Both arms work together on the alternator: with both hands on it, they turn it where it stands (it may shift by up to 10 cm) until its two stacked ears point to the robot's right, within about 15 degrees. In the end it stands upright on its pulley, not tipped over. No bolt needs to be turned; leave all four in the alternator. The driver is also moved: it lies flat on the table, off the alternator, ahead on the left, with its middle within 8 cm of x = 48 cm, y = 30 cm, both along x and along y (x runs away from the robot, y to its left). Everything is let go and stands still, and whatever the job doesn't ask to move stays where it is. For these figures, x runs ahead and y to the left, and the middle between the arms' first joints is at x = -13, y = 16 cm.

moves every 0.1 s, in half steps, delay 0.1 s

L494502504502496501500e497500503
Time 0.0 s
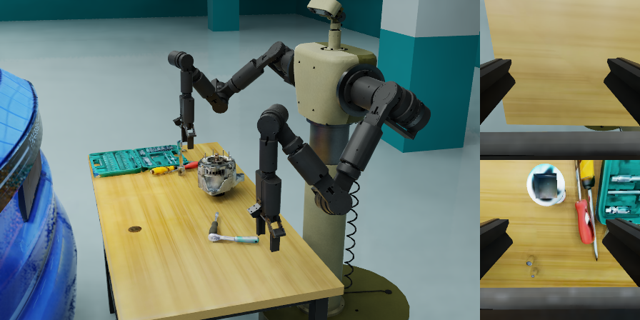C520 R451687790499600499467500594080e482651828 L523692595501600504463496593079e568657592

R503500503 L482502515504486499500e490498511
R503500503 L463506531509474499500e478498524
L444510548513462500500e470498536
L430514564515454499500e464496546
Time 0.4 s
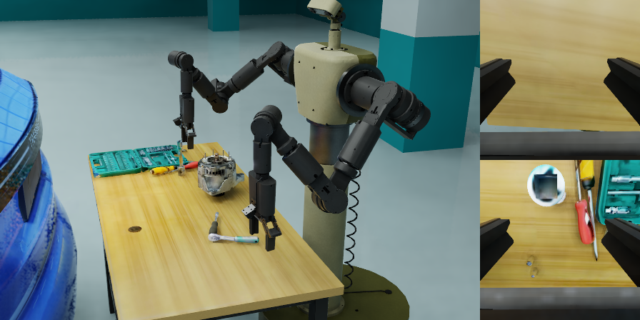C520 R451687790498600499467500594079e482650828 L519693599501600508455494589079e566657595

L423516578518450496500e459492555
L418516589520446492500e454488562
L417514600519444490500e454482568
L421512605517446487500e455478571
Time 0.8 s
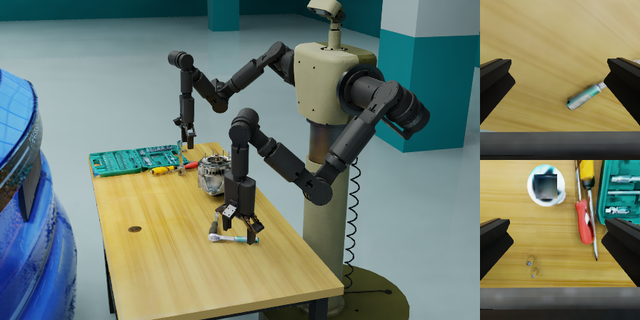C520 R451687790498600499467500594079e482650828 L501697618499598522421486560079e556655608

L431512609516450485500e459476572
L439510608512452483500e464474570
L450508603510458484500e468472565
L462506593508464484500e475474557
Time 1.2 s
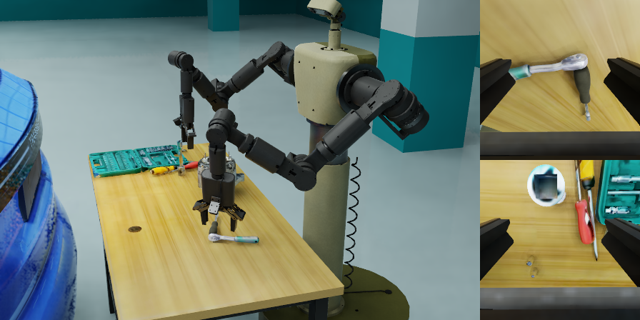C520 R451687790498600499467500594079e482650828 L488700639500595531405491529079e549651622

L472504577507472486500e481476546
L481502557503480491500e488482534
L488500532502488494500e493490519
L497498509e497494508
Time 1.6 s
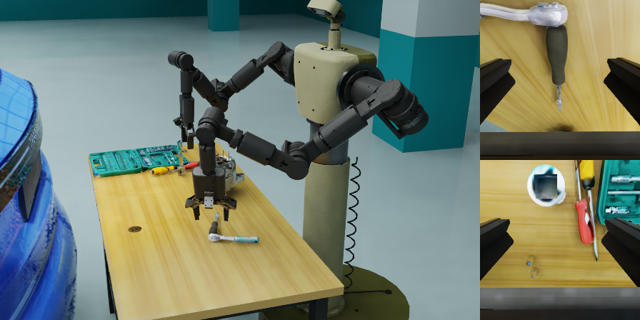C520 R451687790498600499467500594079e482650828 L482702655502594535400499507079e545646632

hold
hold
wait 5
L503508499500500500494
L506514496500500500494
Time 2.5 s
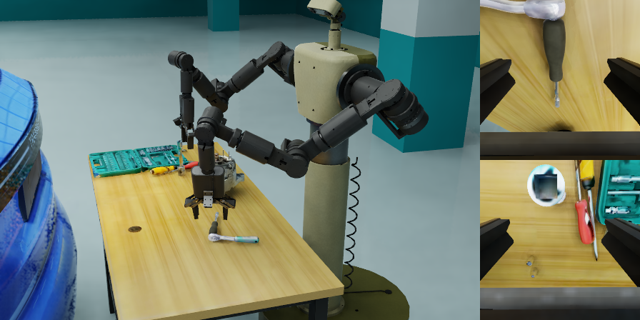C520 R451687790498600499467500594079e482650828 L481702657502593536400500506079e545646633

L505520498500498500487
L504524499500498500491e512518468
L504528501500500500486e512518460
L506528502498502499491
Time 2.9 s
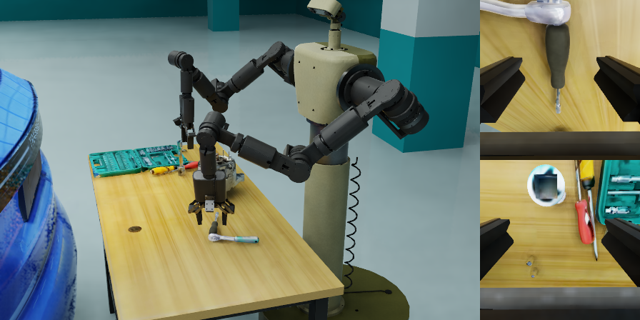C520 R451687790498600499467500594079e482650828 L482706657502593536400500504064e546649630

L503522503498500499482
L500518506500500500488e506508477
L501514504500500500493e505506468
L502510501
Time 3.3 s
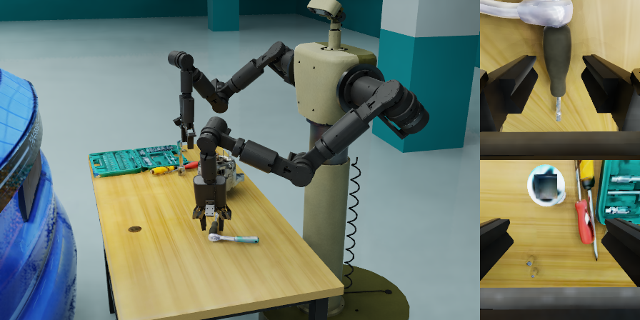C520 R451687790498600499467500594079e482650828 L482710658502594535400500505042e547650626

L500504500500500500460
L500500500500500500460
L500500500500500500468
L500500500500500500476
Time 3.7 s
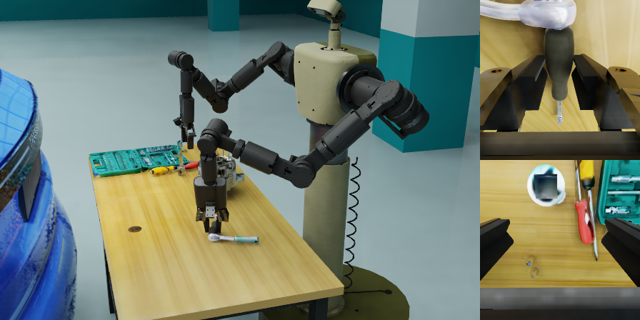C520 R451687790498600499467500594079e482650828 L482711658502594535400500505024e548650624

L500500500500500500476
L500500500500500500476
L500492500
L498482499
L493464495e488478468
L486446493e482462462
L481454489
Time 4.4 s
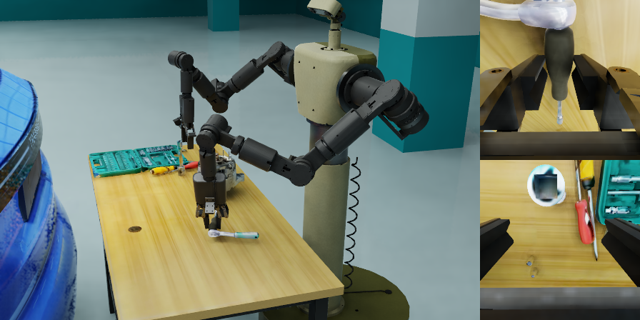C520 R451687790498600499467500594079e482650828 L482706658502593536400501505024e546647622

L481466489
L489484494
L496494499e498494489
Le502498490
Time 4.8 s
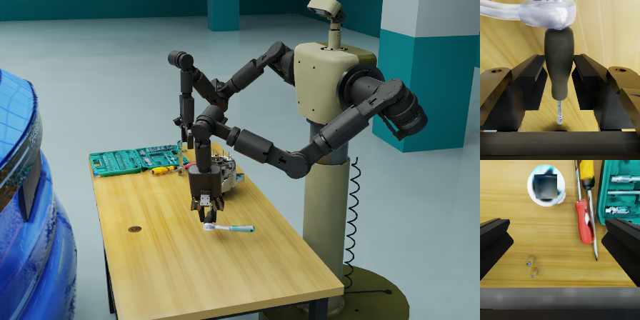C520 R451687790498600499467500594079e482650828 L479700656502594535400501505024e543642619

hold
hold
hold
L491500495500492500490e501502498
L468502478499472502490e501502498
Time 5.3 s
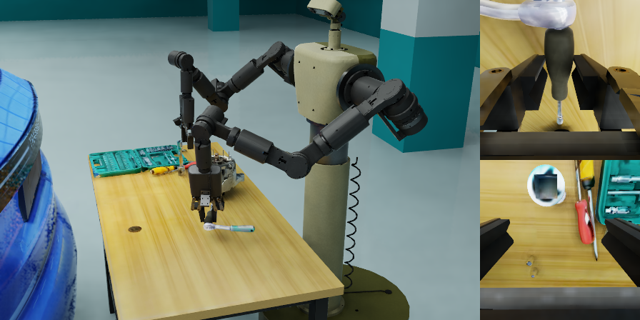C520 R451687790498600499467500594079e482650828 L479700656502594535400501504024e543641618

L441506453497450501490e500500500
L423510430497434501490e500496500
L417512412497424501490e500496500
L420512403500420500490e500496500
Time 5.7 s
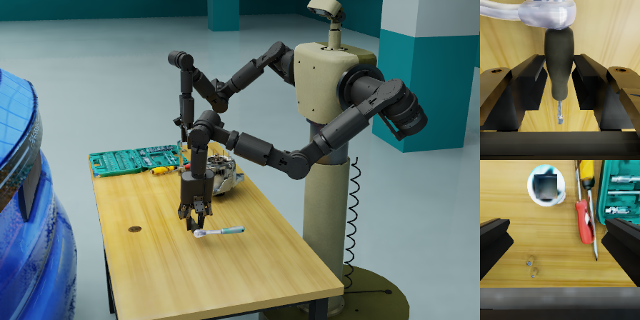C520 R451687790498600499467500594079e482650828 L466702644488594531407500464024e543641618

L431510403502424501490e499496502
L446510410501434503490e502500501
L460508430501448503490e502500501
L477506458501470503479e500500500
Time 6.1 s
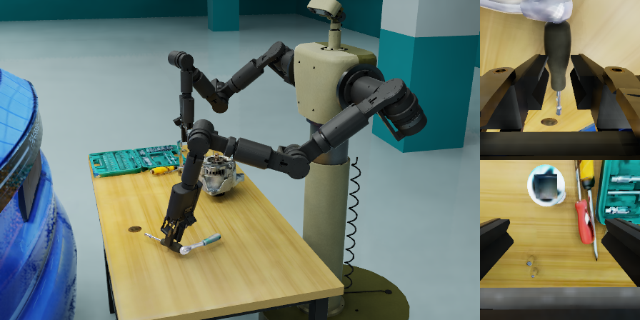C520 R451687790498600499467500594079e482650828 L453704624473594521438500421011e543641618

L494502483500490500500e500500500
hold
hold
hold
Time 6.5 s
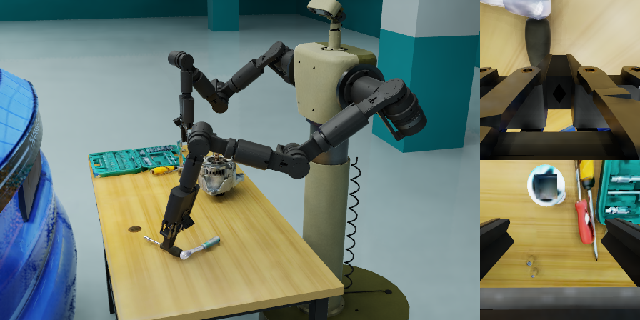C520 R451687790498600499467500594079e482650828 L451705621471594519445500416000e543640618

hold
L503500503500502500540
L506500506500504500540
L512500509500506500540
L517498511500508500523
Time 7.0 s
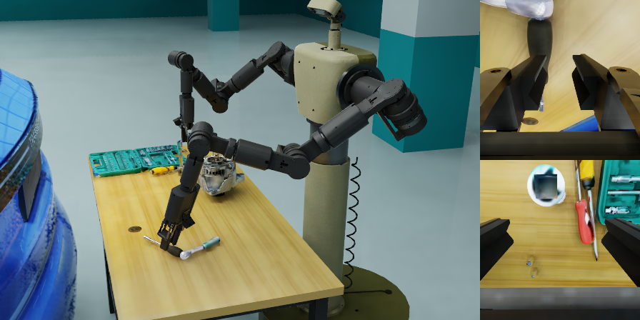C520 R451687790498600499467500594079e482650828 L451704621471594519444500417032e544641618

L517502511500510500509
L517506512500510500500e512516483
L511510510502508501500e511512481
L506518506
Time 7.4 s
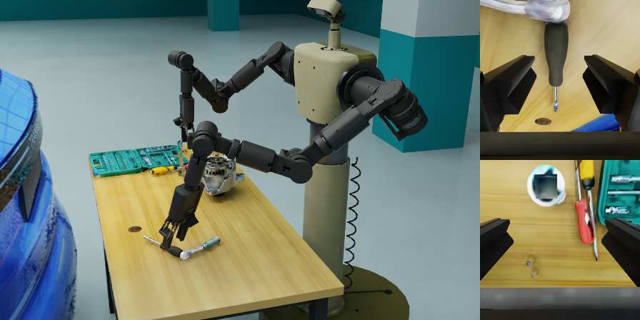C520 R451687790498600499467500594079e482650828 L454705624472593522439500421046e545644617

L501520504
L497520503
L494516504
L494516504e500498487
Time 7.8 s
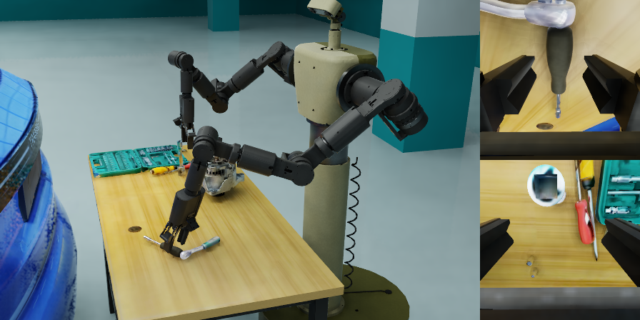C520 R451687790498600499467500594079e482650828 L454708625472593523438501421046e546645616

L497514503e502498484
L498510499
L498508499
L500506500
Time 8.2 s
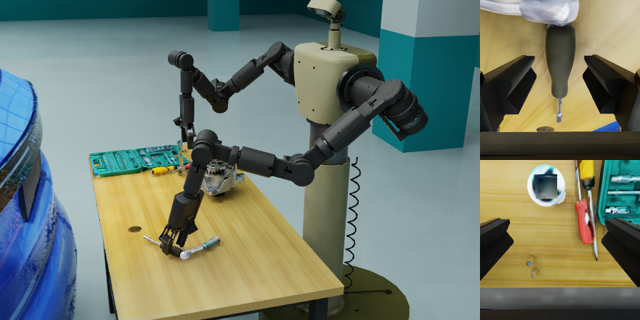C520 R451687790498600499467500594079e482650828 L453711626472593523437500422046e546645615

L500502500500502500460
L500500500498502499460
L500500500498500499464
L500500500500500500476
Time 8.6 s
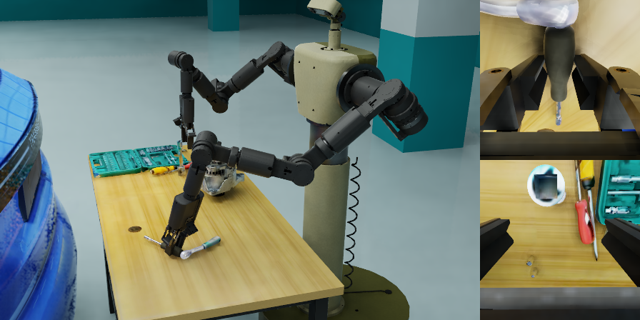C520 R451687790498600499467500594079e482650828 L454712626472593523437500422024e546645615

L500500500500500500476
L500500500500500500476
L500496500
L501490498
L497480497
L492472493
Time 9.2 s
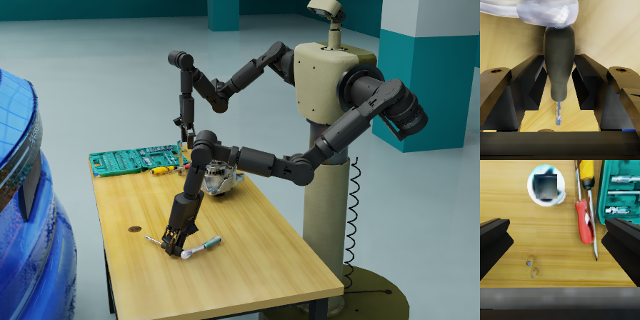C520 R451687790498600499467500594079e482650828 L454711626473594523437500422024e546644615

L491474490e492478482
L491482490e494480481
L496492494
L498496499
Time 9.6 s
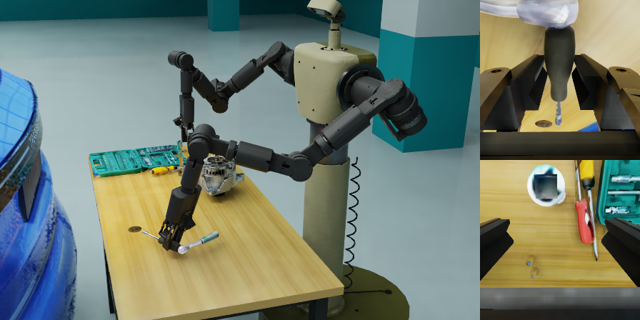C520 R451687790498600499467500594079e482650828 L452706625473593523437500423024e545641612

hold
hold
L496506494
L491512490
L489514490
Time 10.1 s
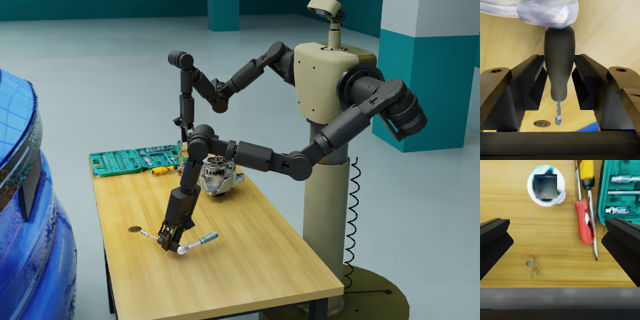C520 R451687790498600499467500594079e482650828 L452707624473593523437500422024e544640612

Re496484524 L489516490
Re493480530 L493516491
L494514494
L496510499
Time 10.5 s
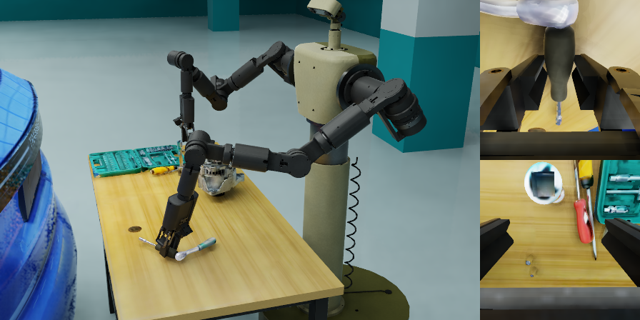C520 R451687790498600500467500594079e482648831 L450711622473594522437500422024e543638612

L498506499
Re495482526 L500504500500500500521
Re496484524 L500502500500500500521e502500490
L500500500500500500519e502500490
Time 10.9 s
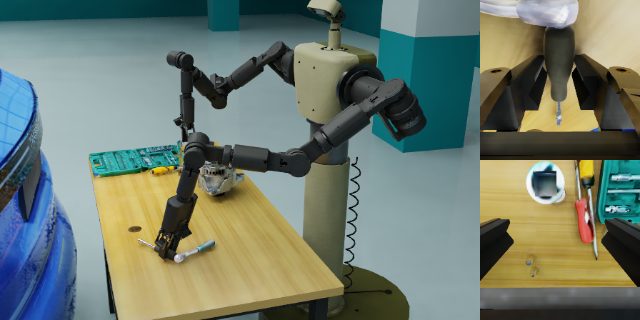C520 R451687790499600500467500594079e481647832 L450712621473593523437500422031e543637611

L500500500500500500507
hold
hold
hold
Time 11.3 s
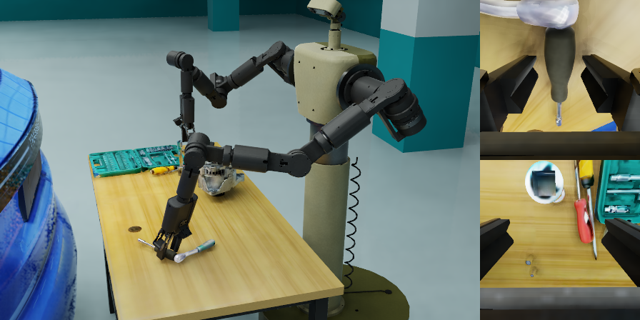C520 R451687790499600500467500594079e481647833 L450712621473593523437500422042e543637610

R500488500500500500488 L505486498
R500476500500500500488 L508472495
R498450499500500500489 L510442502
R500430500e470442506 L513416511
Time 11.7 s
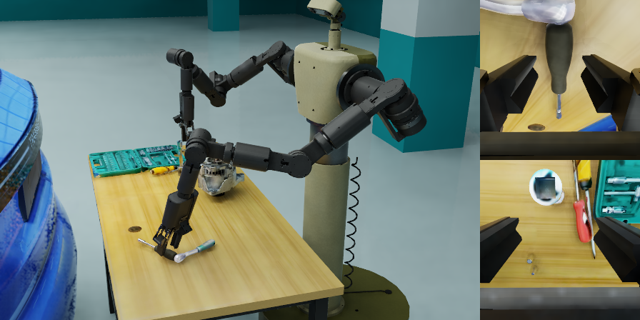C520 R450685790498600499467500594068e480645833 L450708621472593522437500422042e544637610

R504420489e466432500 L507406528500500500460
R509416482 L503406539500500500460
R511438481 L499428538499502502467
R508462484 L497452531499502502487
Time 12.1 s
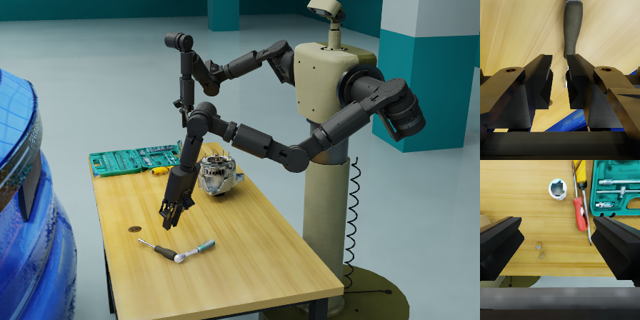C520 R451667788498600500468500595064e473633831 L452688626472593522438500422006e542633610

R505484491e493474508 L498478516
R501494496e496482518 L499492504
L500500500
hold
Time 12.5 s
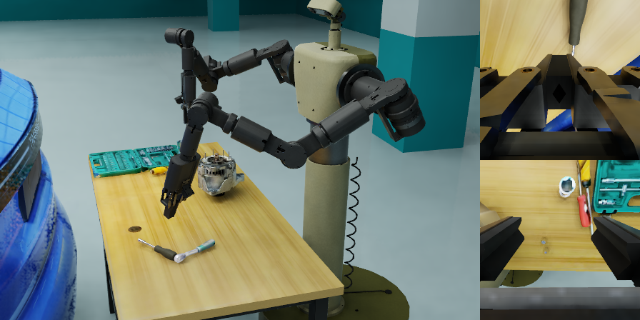C520 R453664786499600500467500594064e472629829 L451684629472593522437500422000e540632612

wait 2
R501500496500496500500e500500500
R504500484498486499500e498498493
R507500469498474499500e497496486
R512502455497462501500e496492477
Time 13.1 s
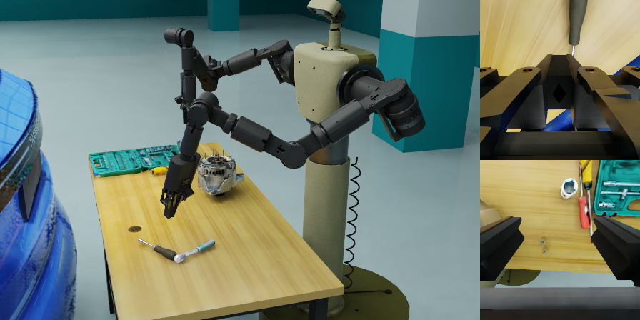C520 R453664784499600499461500592064e472628829 L451684629472593522437500422000e540632612

R517500442497450501500e494490470
R522500434498440499500e492486463
R527500427497434501500e494484459
R534500423497428501500e495482456
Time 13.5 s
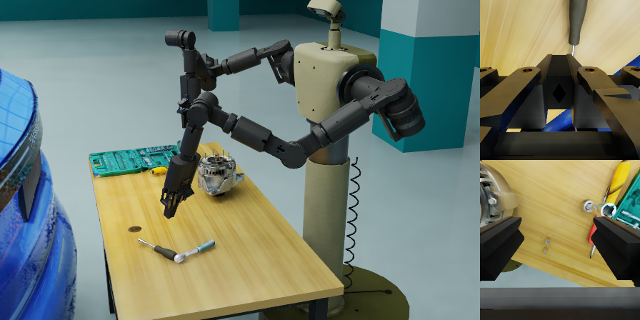C520 R457664772499600497428501569064e470626822 L451684629472593522437500422000e540632612

R539500423499424502500e494478453
R541500423499424502500e496476454
R543500428499424502500e497474454
R545502435501428503500e499474455
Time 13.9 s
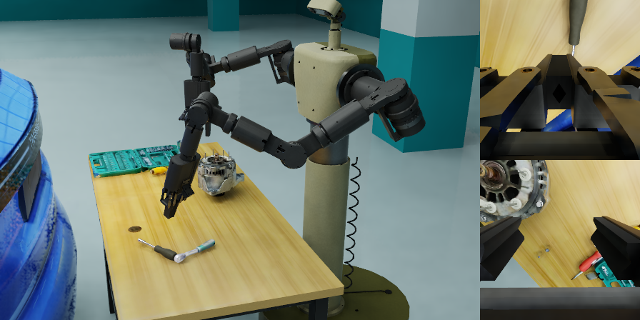C520 R465665756500600497402501519064e469621813 L451684629472593522437500422000e540632612

R545504442501432503500e501474458
R542504449502434501500e502474460
R538504459504442501500e502476465
R534504466503450503500e503478469
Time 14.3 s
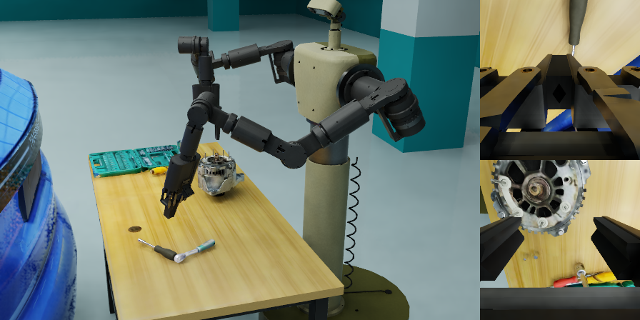C520 R473666745500600498404500473064e469617805 L451684629472593522437500422000e540632612

R527504474502460501500e503482475
R519504482502472501500e502488482
R512502490502484501500e502492490
R506500496500494500500e501496496
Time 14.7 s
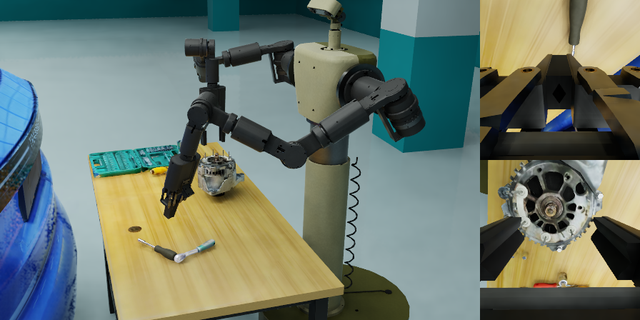C520 R479667739500600500417500445064e470613800 L451684629472593522437500422000e540632612

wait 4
L498500499499502502500e501502498
L491504501499508508500e507512492
L485510501499518515500e514526484
L482516502496526522500e524538475
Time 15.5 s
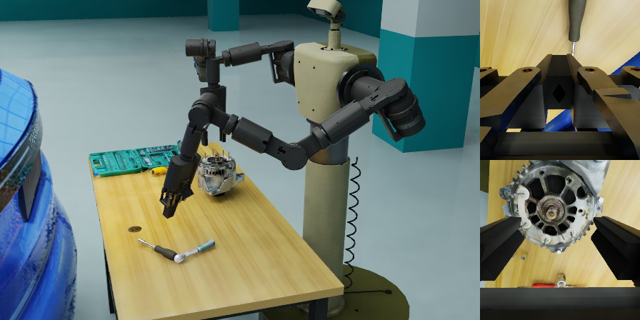C520 R479667739500600500418500443064e470612799 L451684630470593523435498424000e541632611

L480518508495532530500e535550468
L484520515494540534500e545558465
L493520525493544538500e552560463
L503516537491548542500e561562461
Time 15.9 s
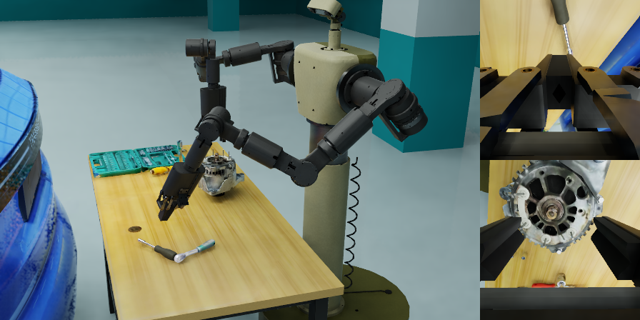C520 R479667739500600500418500443064e470612799 L446687633456584530419477446000e549643605

L518516549489550543500e568562461
L534512564489552543500e573558463
L551506576491552543500e578552462
L564500587493550542500e579548465
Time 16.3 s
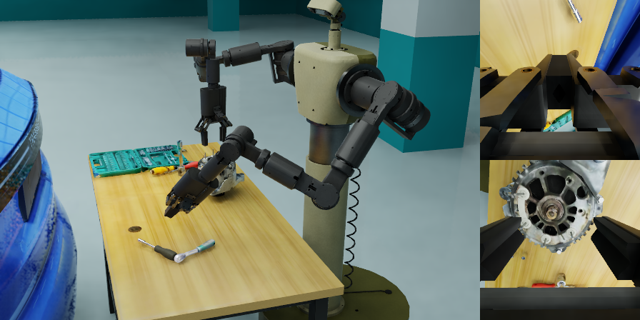C520 R479667739500600500418500443064e470612799 L451689644444571543418446482000e563656597

L577496592496546539500e577540469
L584488590499544538500e574534472
L586484585500538534500e569526474
L581480574502530529500e561518480
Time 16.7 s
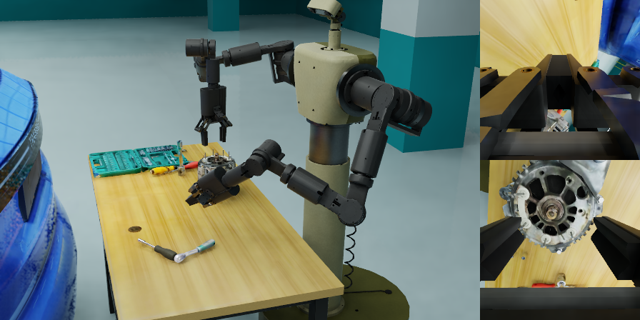C520 R479667739500600500418500443064e470612799 L466686663443555561436423509000e578664590

L572480560502524524500e549514484
L554484543503518516500e536508488
L533490527501510509500e520504492
L513496511e510502497
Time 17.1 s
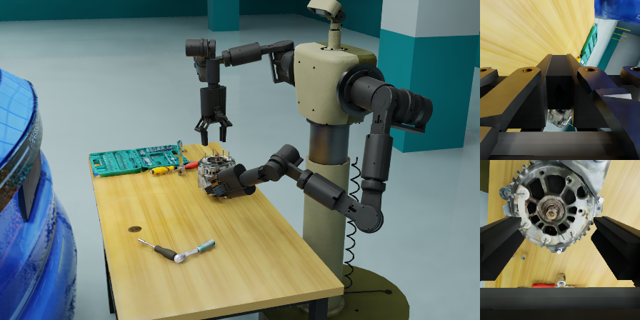C520 R480667739500600500418500443064e470612799 L479682675446545571451414517000e587666587

L504500501
hold
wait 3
L506508513499502502500e501504504
L520526550497508503500e503518522
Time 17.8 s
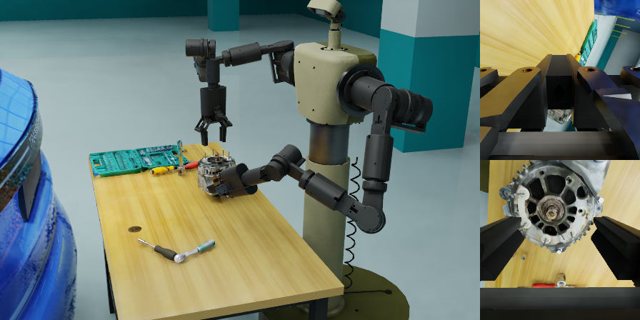C520 R480667739500600500418500443064e470612799 L480683676446545571452414518000e588667588

L542546596494516506500e503532546
L561548635494522511500e508544565
L576538660496524516500e514548579
L584516673499524521500e517548587
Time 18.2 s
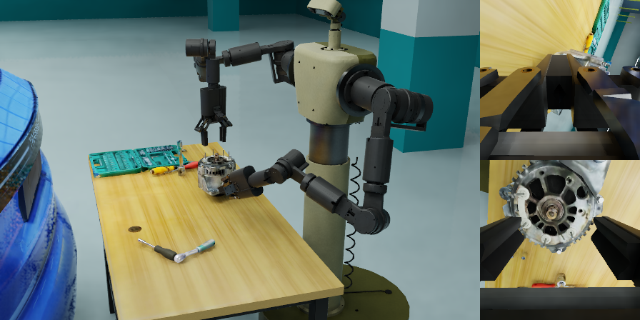C520 R480667739500600500418500443064e470612799 L490692698452545576460412527000e590673597

L586492668500524523500e519542588
L578472648502520524500e519534582
L561464614503514520500e517524566
L537472567503508514500e511512540
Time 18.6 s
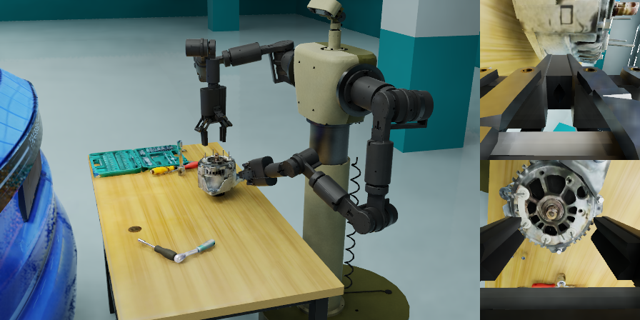C520 R480667739500600500418500443064e470612799 L507690730458538583480407532000e593681613

L514486526502504505500e505504517
L502496505
hold
hold
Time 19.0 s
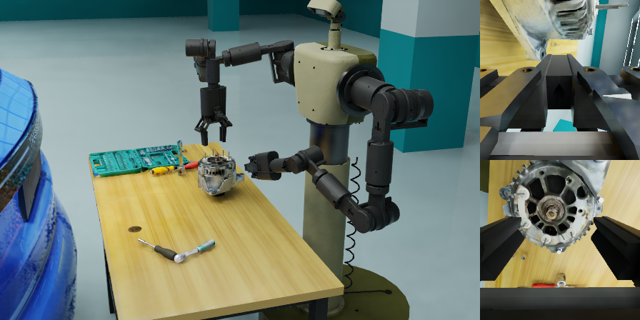C520 R480667739500600500418500443064e470612799 L511687736459535584485406531000e594683618

hold
R502506501500500500466 L495502502
R504512499500500500466 L490502505
R507518498500500500473 L483502506e509508535
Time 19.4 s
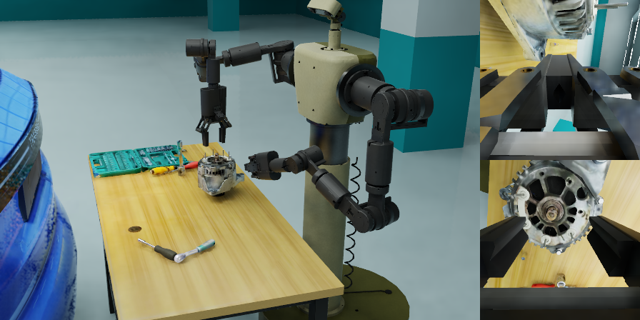C520 R480667738500600500418500443048e470613799 L510687737459534585485406531000e594683619

R508520501500500500493 L481502506e511510545
R506522500500500500507 L485502507
R504524499 L485502507
R502524501 L487500506e505504532
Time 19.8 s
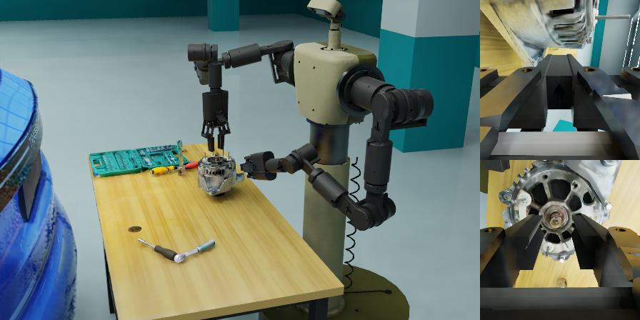C520 R482671738500600500418500443028e470616800 L507687738459534585485406531000e595684625

R502524501 L488498504e512506538
R500520500 L492500505
R500516500 L494500504
R500510500 L495500502
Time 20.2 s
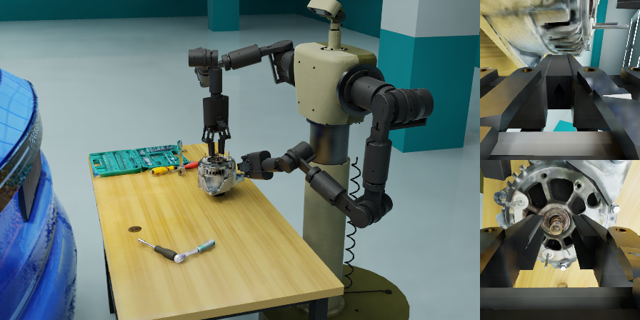C520 R482676738500600500418500443028e471618800 L504687739459534585485406531000e595684630

R500508500 L496500501e508502520
R500504500500500500471 Le510504519
R500500500500500500471
R500500500500500500481
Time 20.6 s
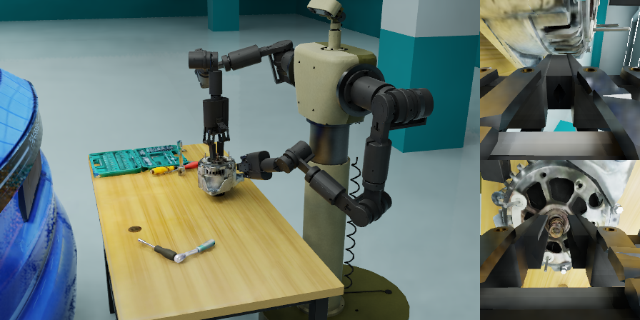C520 R482677738500600500418500443014e471619801 L503687739459534584486406531000e595684632

R500500500500500500492
R500500500500500500492
R498500499500500500492
R500496500 L498498499
R500492500 L496500501
R499496502500506500492 L497500497
R500498500500514500492 L498498493
R500498500500528500492 L497500486
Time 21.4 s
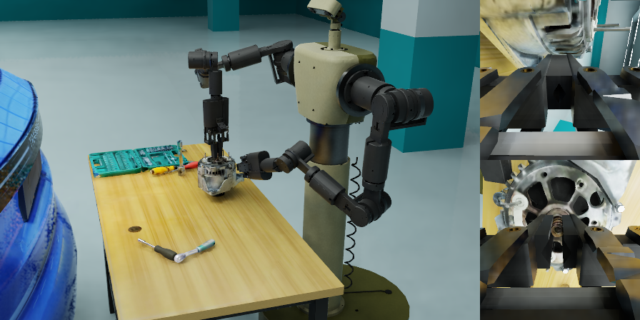C520 R482677738500600500416500446008e471619801 L503687739459534585485406531000e595684631

R500498500500536500493 L495502479500502500500
R500498500500540500493 L494500476500504500500
R501500498500542500493 L494500476e495498490
R501500498500540500493 L495500479500502500500e499500497
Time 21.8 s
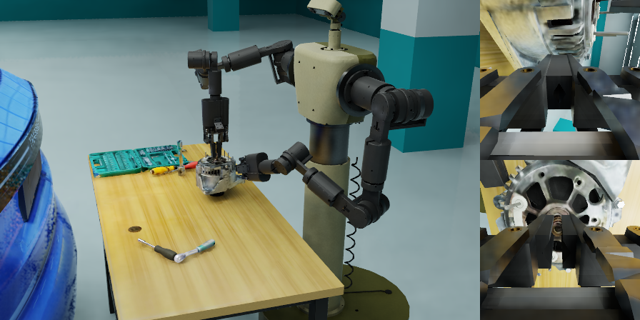C520 R481677739500600500404500471007e471620800 L502687735461534585486406531000e593683628

R502500501500534500493 L494500481500502500500
R502500501500532500493 L493500485
R500500500500532500493 L491500484500504500500
R501498498500530500493 L493500485
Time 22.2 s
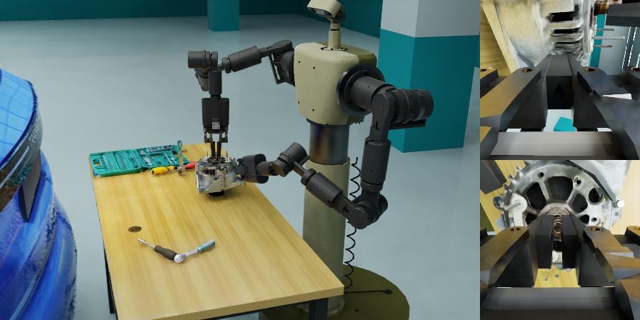C520 R481677739500600500400500494007e472621800 L501687731461534586486406531000e593683626

R500498500500530500493 L491500484e491496490
R500500500500530500493 L488500485
R502500501500530500493 L488500485500502500500
R502500501500530500493 L488500487
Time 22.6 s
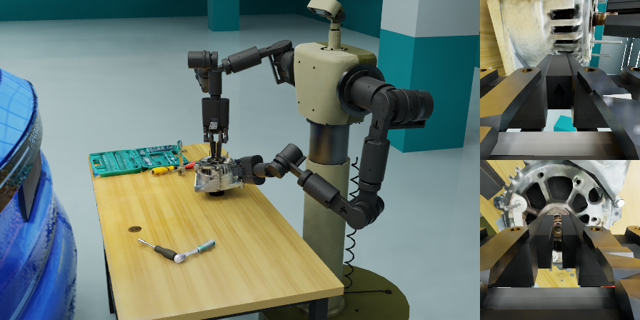C520 R481677739500600500402500519007e472623799 L499687728463534587487406531000e590682623

R500500500500530500493 L488500487500502500500
R500500500500530500493 L487500489
R501498498500530500493 L485500488500502500500
R501498498500532500493 L485500488
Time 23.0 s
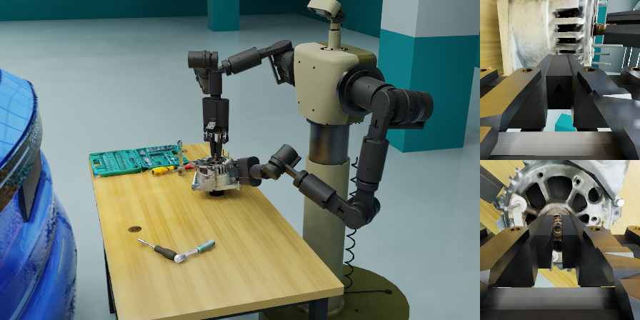C520 R482677739500600501407500538007e472624798 L497687726464534587487406531000e587681620

R500500500500532500493 L484498490500504500500
R500500500500532500493 L484498492
R501498498500532500493 L484500490
R501500498498532499493 L484500492500502500500
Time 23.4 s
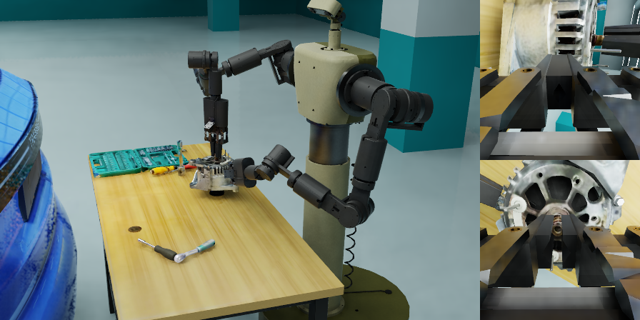C520 R482677740500600501421499561007e473626797 L493687724466534588488406532000e583678618

R500500500498534499493 L484500492
R500498500500536500493 L482498491500502500500
R500498500500536500493 L481498493
R501500498500536500493 L481498493500504500500
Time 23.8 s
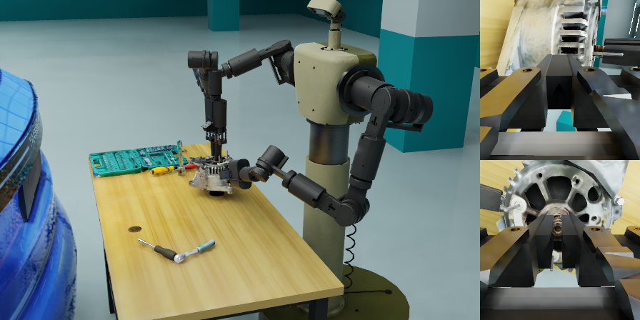C520 R482677739500600500439500579007e474627797 L489688722467534588489406532000e580676617

R501500498500538500493e499496502 L481500493
R500500500500542500493e497494501 L481498495
R499498502500542500493 L482498496500504500500
R501498498500544500493 L482498498
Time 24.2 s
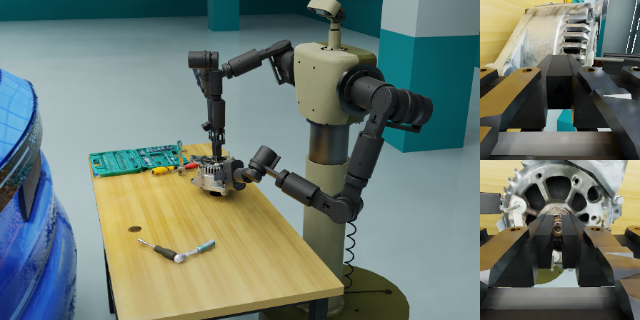C520 R482677739500600501461499592007e474628796 L486688720469534588489406533000e576674616

R501500498500544500493 L481496499500502500500
R500500500500544500493 L481498499500504500500
R500498500500544500493 L481498499
R500498500500544500493e497496503 L482496502503504499500
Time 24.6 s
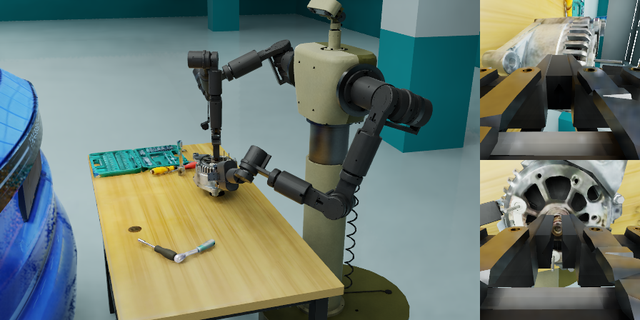C520 R482677739500600500493500600007e475630795 L481688719470535589490406533000e571672616

R502500501500544500493e496494505 L483498505
R500500500500526500493 L492496505
R500498500500524500493 L492498504500502500500e484486492
R500498500500534500493 L488498504e479482492
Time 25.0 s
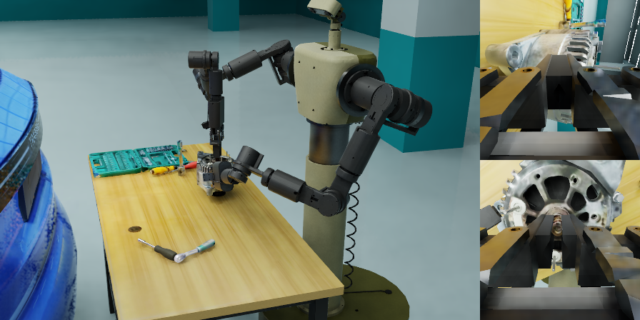C520 R483677739501600501523499597007e475630795 L478688719472534590490406533000e567669617

R498498499500528500493 L490498503
R498498499499524502493e495490507 L492498504500504500500
R498500499499528502493e493488508 L490498505
R498498499500526500494 L489496507
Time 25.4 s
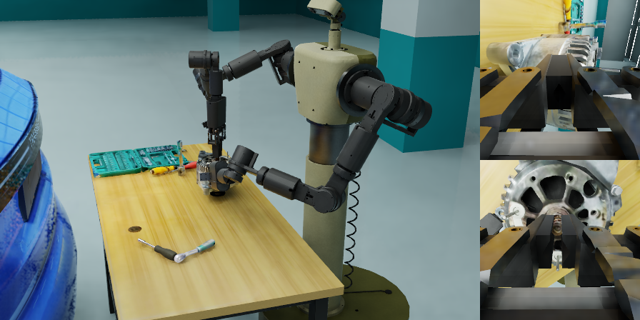C520 R483677739500600501540499592007e475630794 L476688720473534590491406533000e564667616

R500498500500518500494 L494498504
R500500500500516500494 L496498505
R498500499500518500494 L494500504500502500500e486486493
R498498499500520500493e495490507 L494498504e484484492
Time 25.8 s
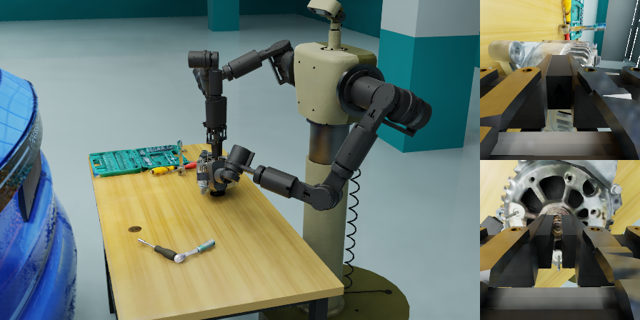C520 R482677739500600500554499584007e475629795 L473688720473534590490406533000e562665617

R498498499500518500493e493488508 L498500506
R500498500500514500493 L496498505500502500500
R500500500500512500493 L497498503
R500500500500508500493 L499498504
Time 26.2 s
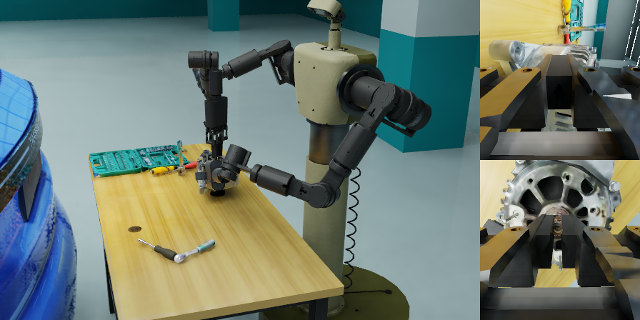C520 R483677739500600501563499578007e475628795 L472688721474535590491406533000e560663617

R500498500500508500493
R500498500500510500493 L499498504e490488492
R498500499499512502493e495490509 L499498504500502500500e488486491
R498500499499510502493e492488510 L499500504
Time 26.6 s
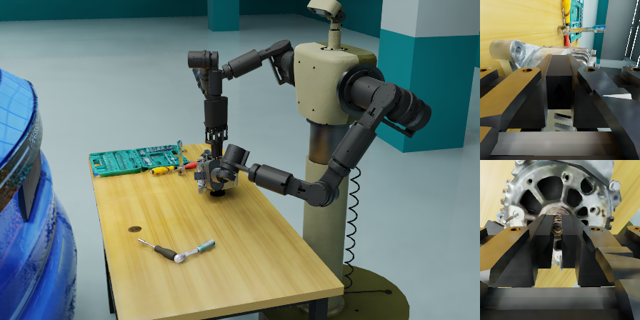C520 R483677739500600501567499574007e475629795 L471688722475535590491406533000e558662617

R500498500500510500493 L497498503
R500498500500510500493 L499498504
R500498500500510500493 L499498504500502500500
R500500500500512500493 L497498503
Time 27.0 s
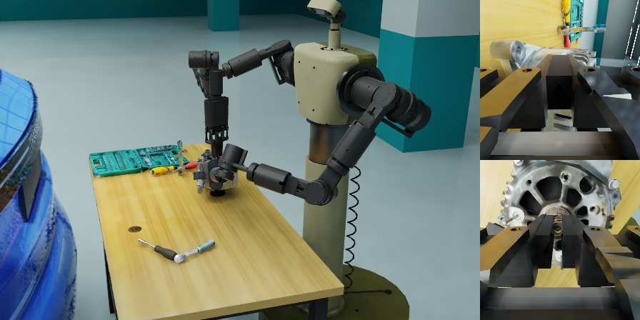C520 R483677739500600501572499570007e474627796 L471688722475535590491406533000e557660616

R498500499498512499493 L497498503
R498498499500510500493 L499500504e489488494
R500498500500506500493e497490503 L501498504e492488493
Re495490507
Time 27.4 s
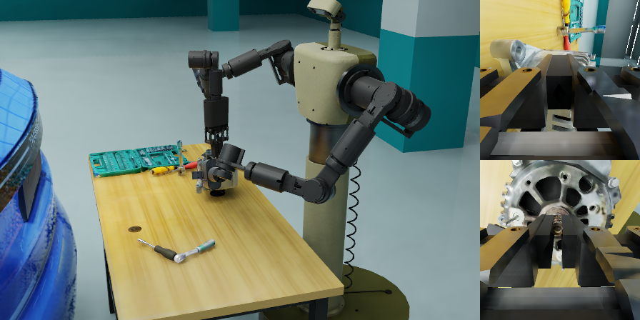C520 R482677739500600501576499565007e474628796 L470688723475535591491406533000e556659617

hold
hold
hold
R500500500500502500530 L496500492
R500500500500502500530 L490500481
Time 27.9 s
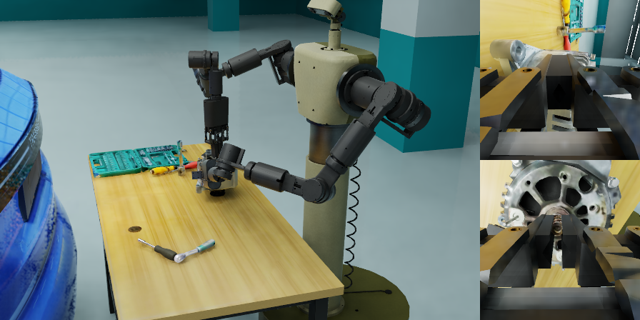C520 R482677739500600501576499565007e474627797 L470688723475535591491406534000e555659616

R501500498500500500526 L494498487
R502502501500498500508 L497498497
R500490500 L499490496498502499500
R500480500 L500480489496502501500
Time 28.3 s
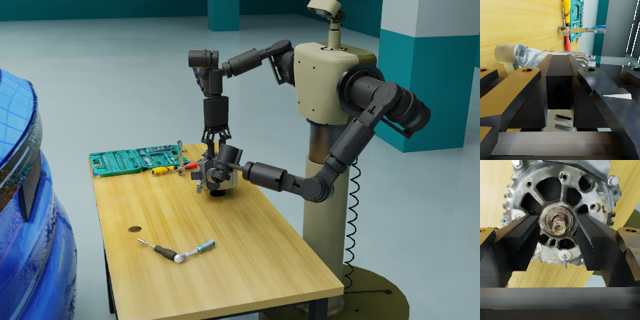C520 R482676738500600500577500563036e474626796 L469688721477535591492406534000e554657615

R499460502 L500462477490500498500
R500446506 L502448465484500496500
R498440510 L504440459482500498540
R500440513e487444506 L508440460482500498540
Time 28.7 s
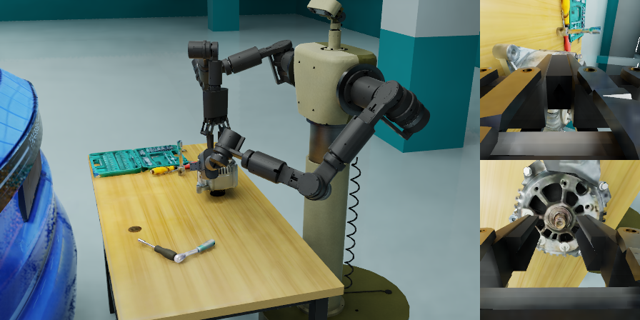C520 R481669739499600500577501564036e473622795 L469680717478541589490409539000e552652610

R498456510e487448512 L507458470487502500535
R497472508 L505472481491502501515
R501488504 L503488491
L499496497
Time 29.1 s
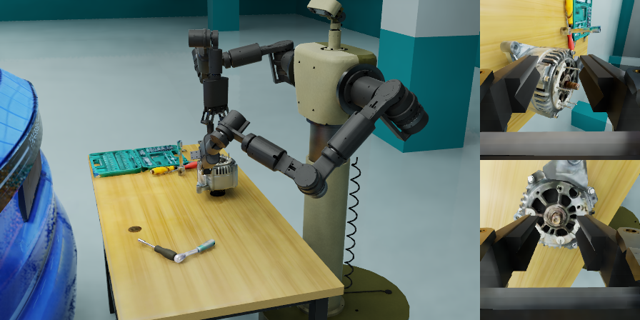C520 R482659741499600500577501564036e471613796 L471670711479550584489413548039e549644604

hold
hold
hold
hold
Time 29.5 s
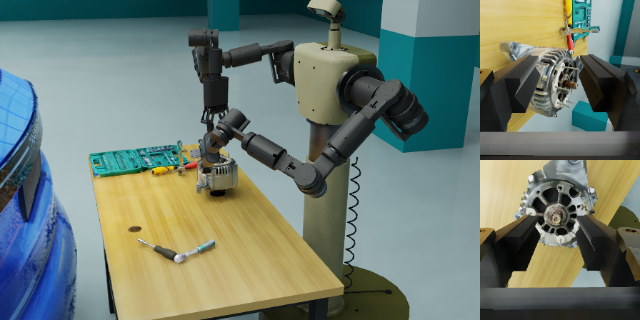C520 R482659741499600499577501564036e471613796 L471670710479550584489413549039e549644604

hold
hold
hold
hold
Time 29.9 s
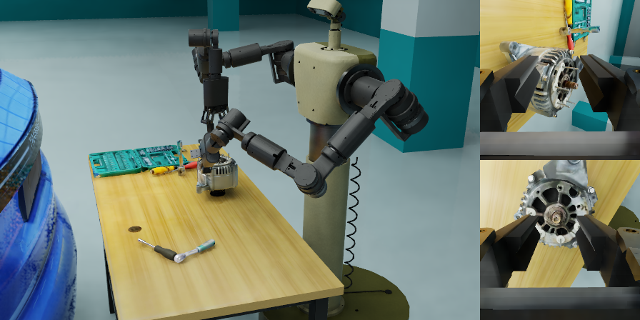C520 R482659741499600499577501564036e471613796 L471670710479550584489413549039e549644604

hold
hold
hold
hold
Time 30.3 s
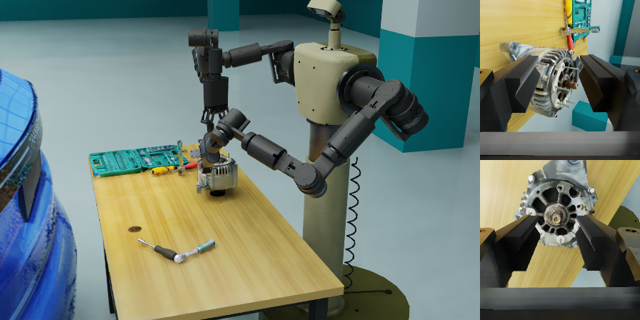C520 R482659741499600499577501564036e471613796 L471670710479550584489413549039e549644604

hold
hold
hold
hold
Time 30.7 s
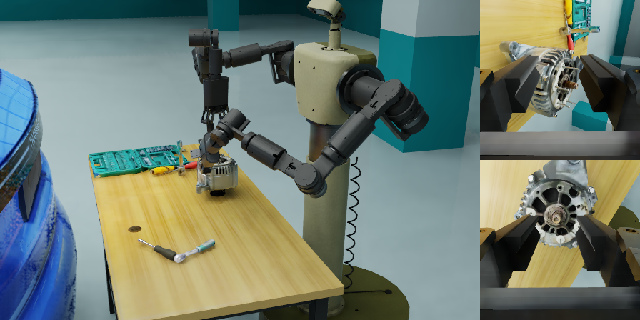C520 R482659741499600499577501564036e471613796 L471670710479550584489413549039e549644604

done
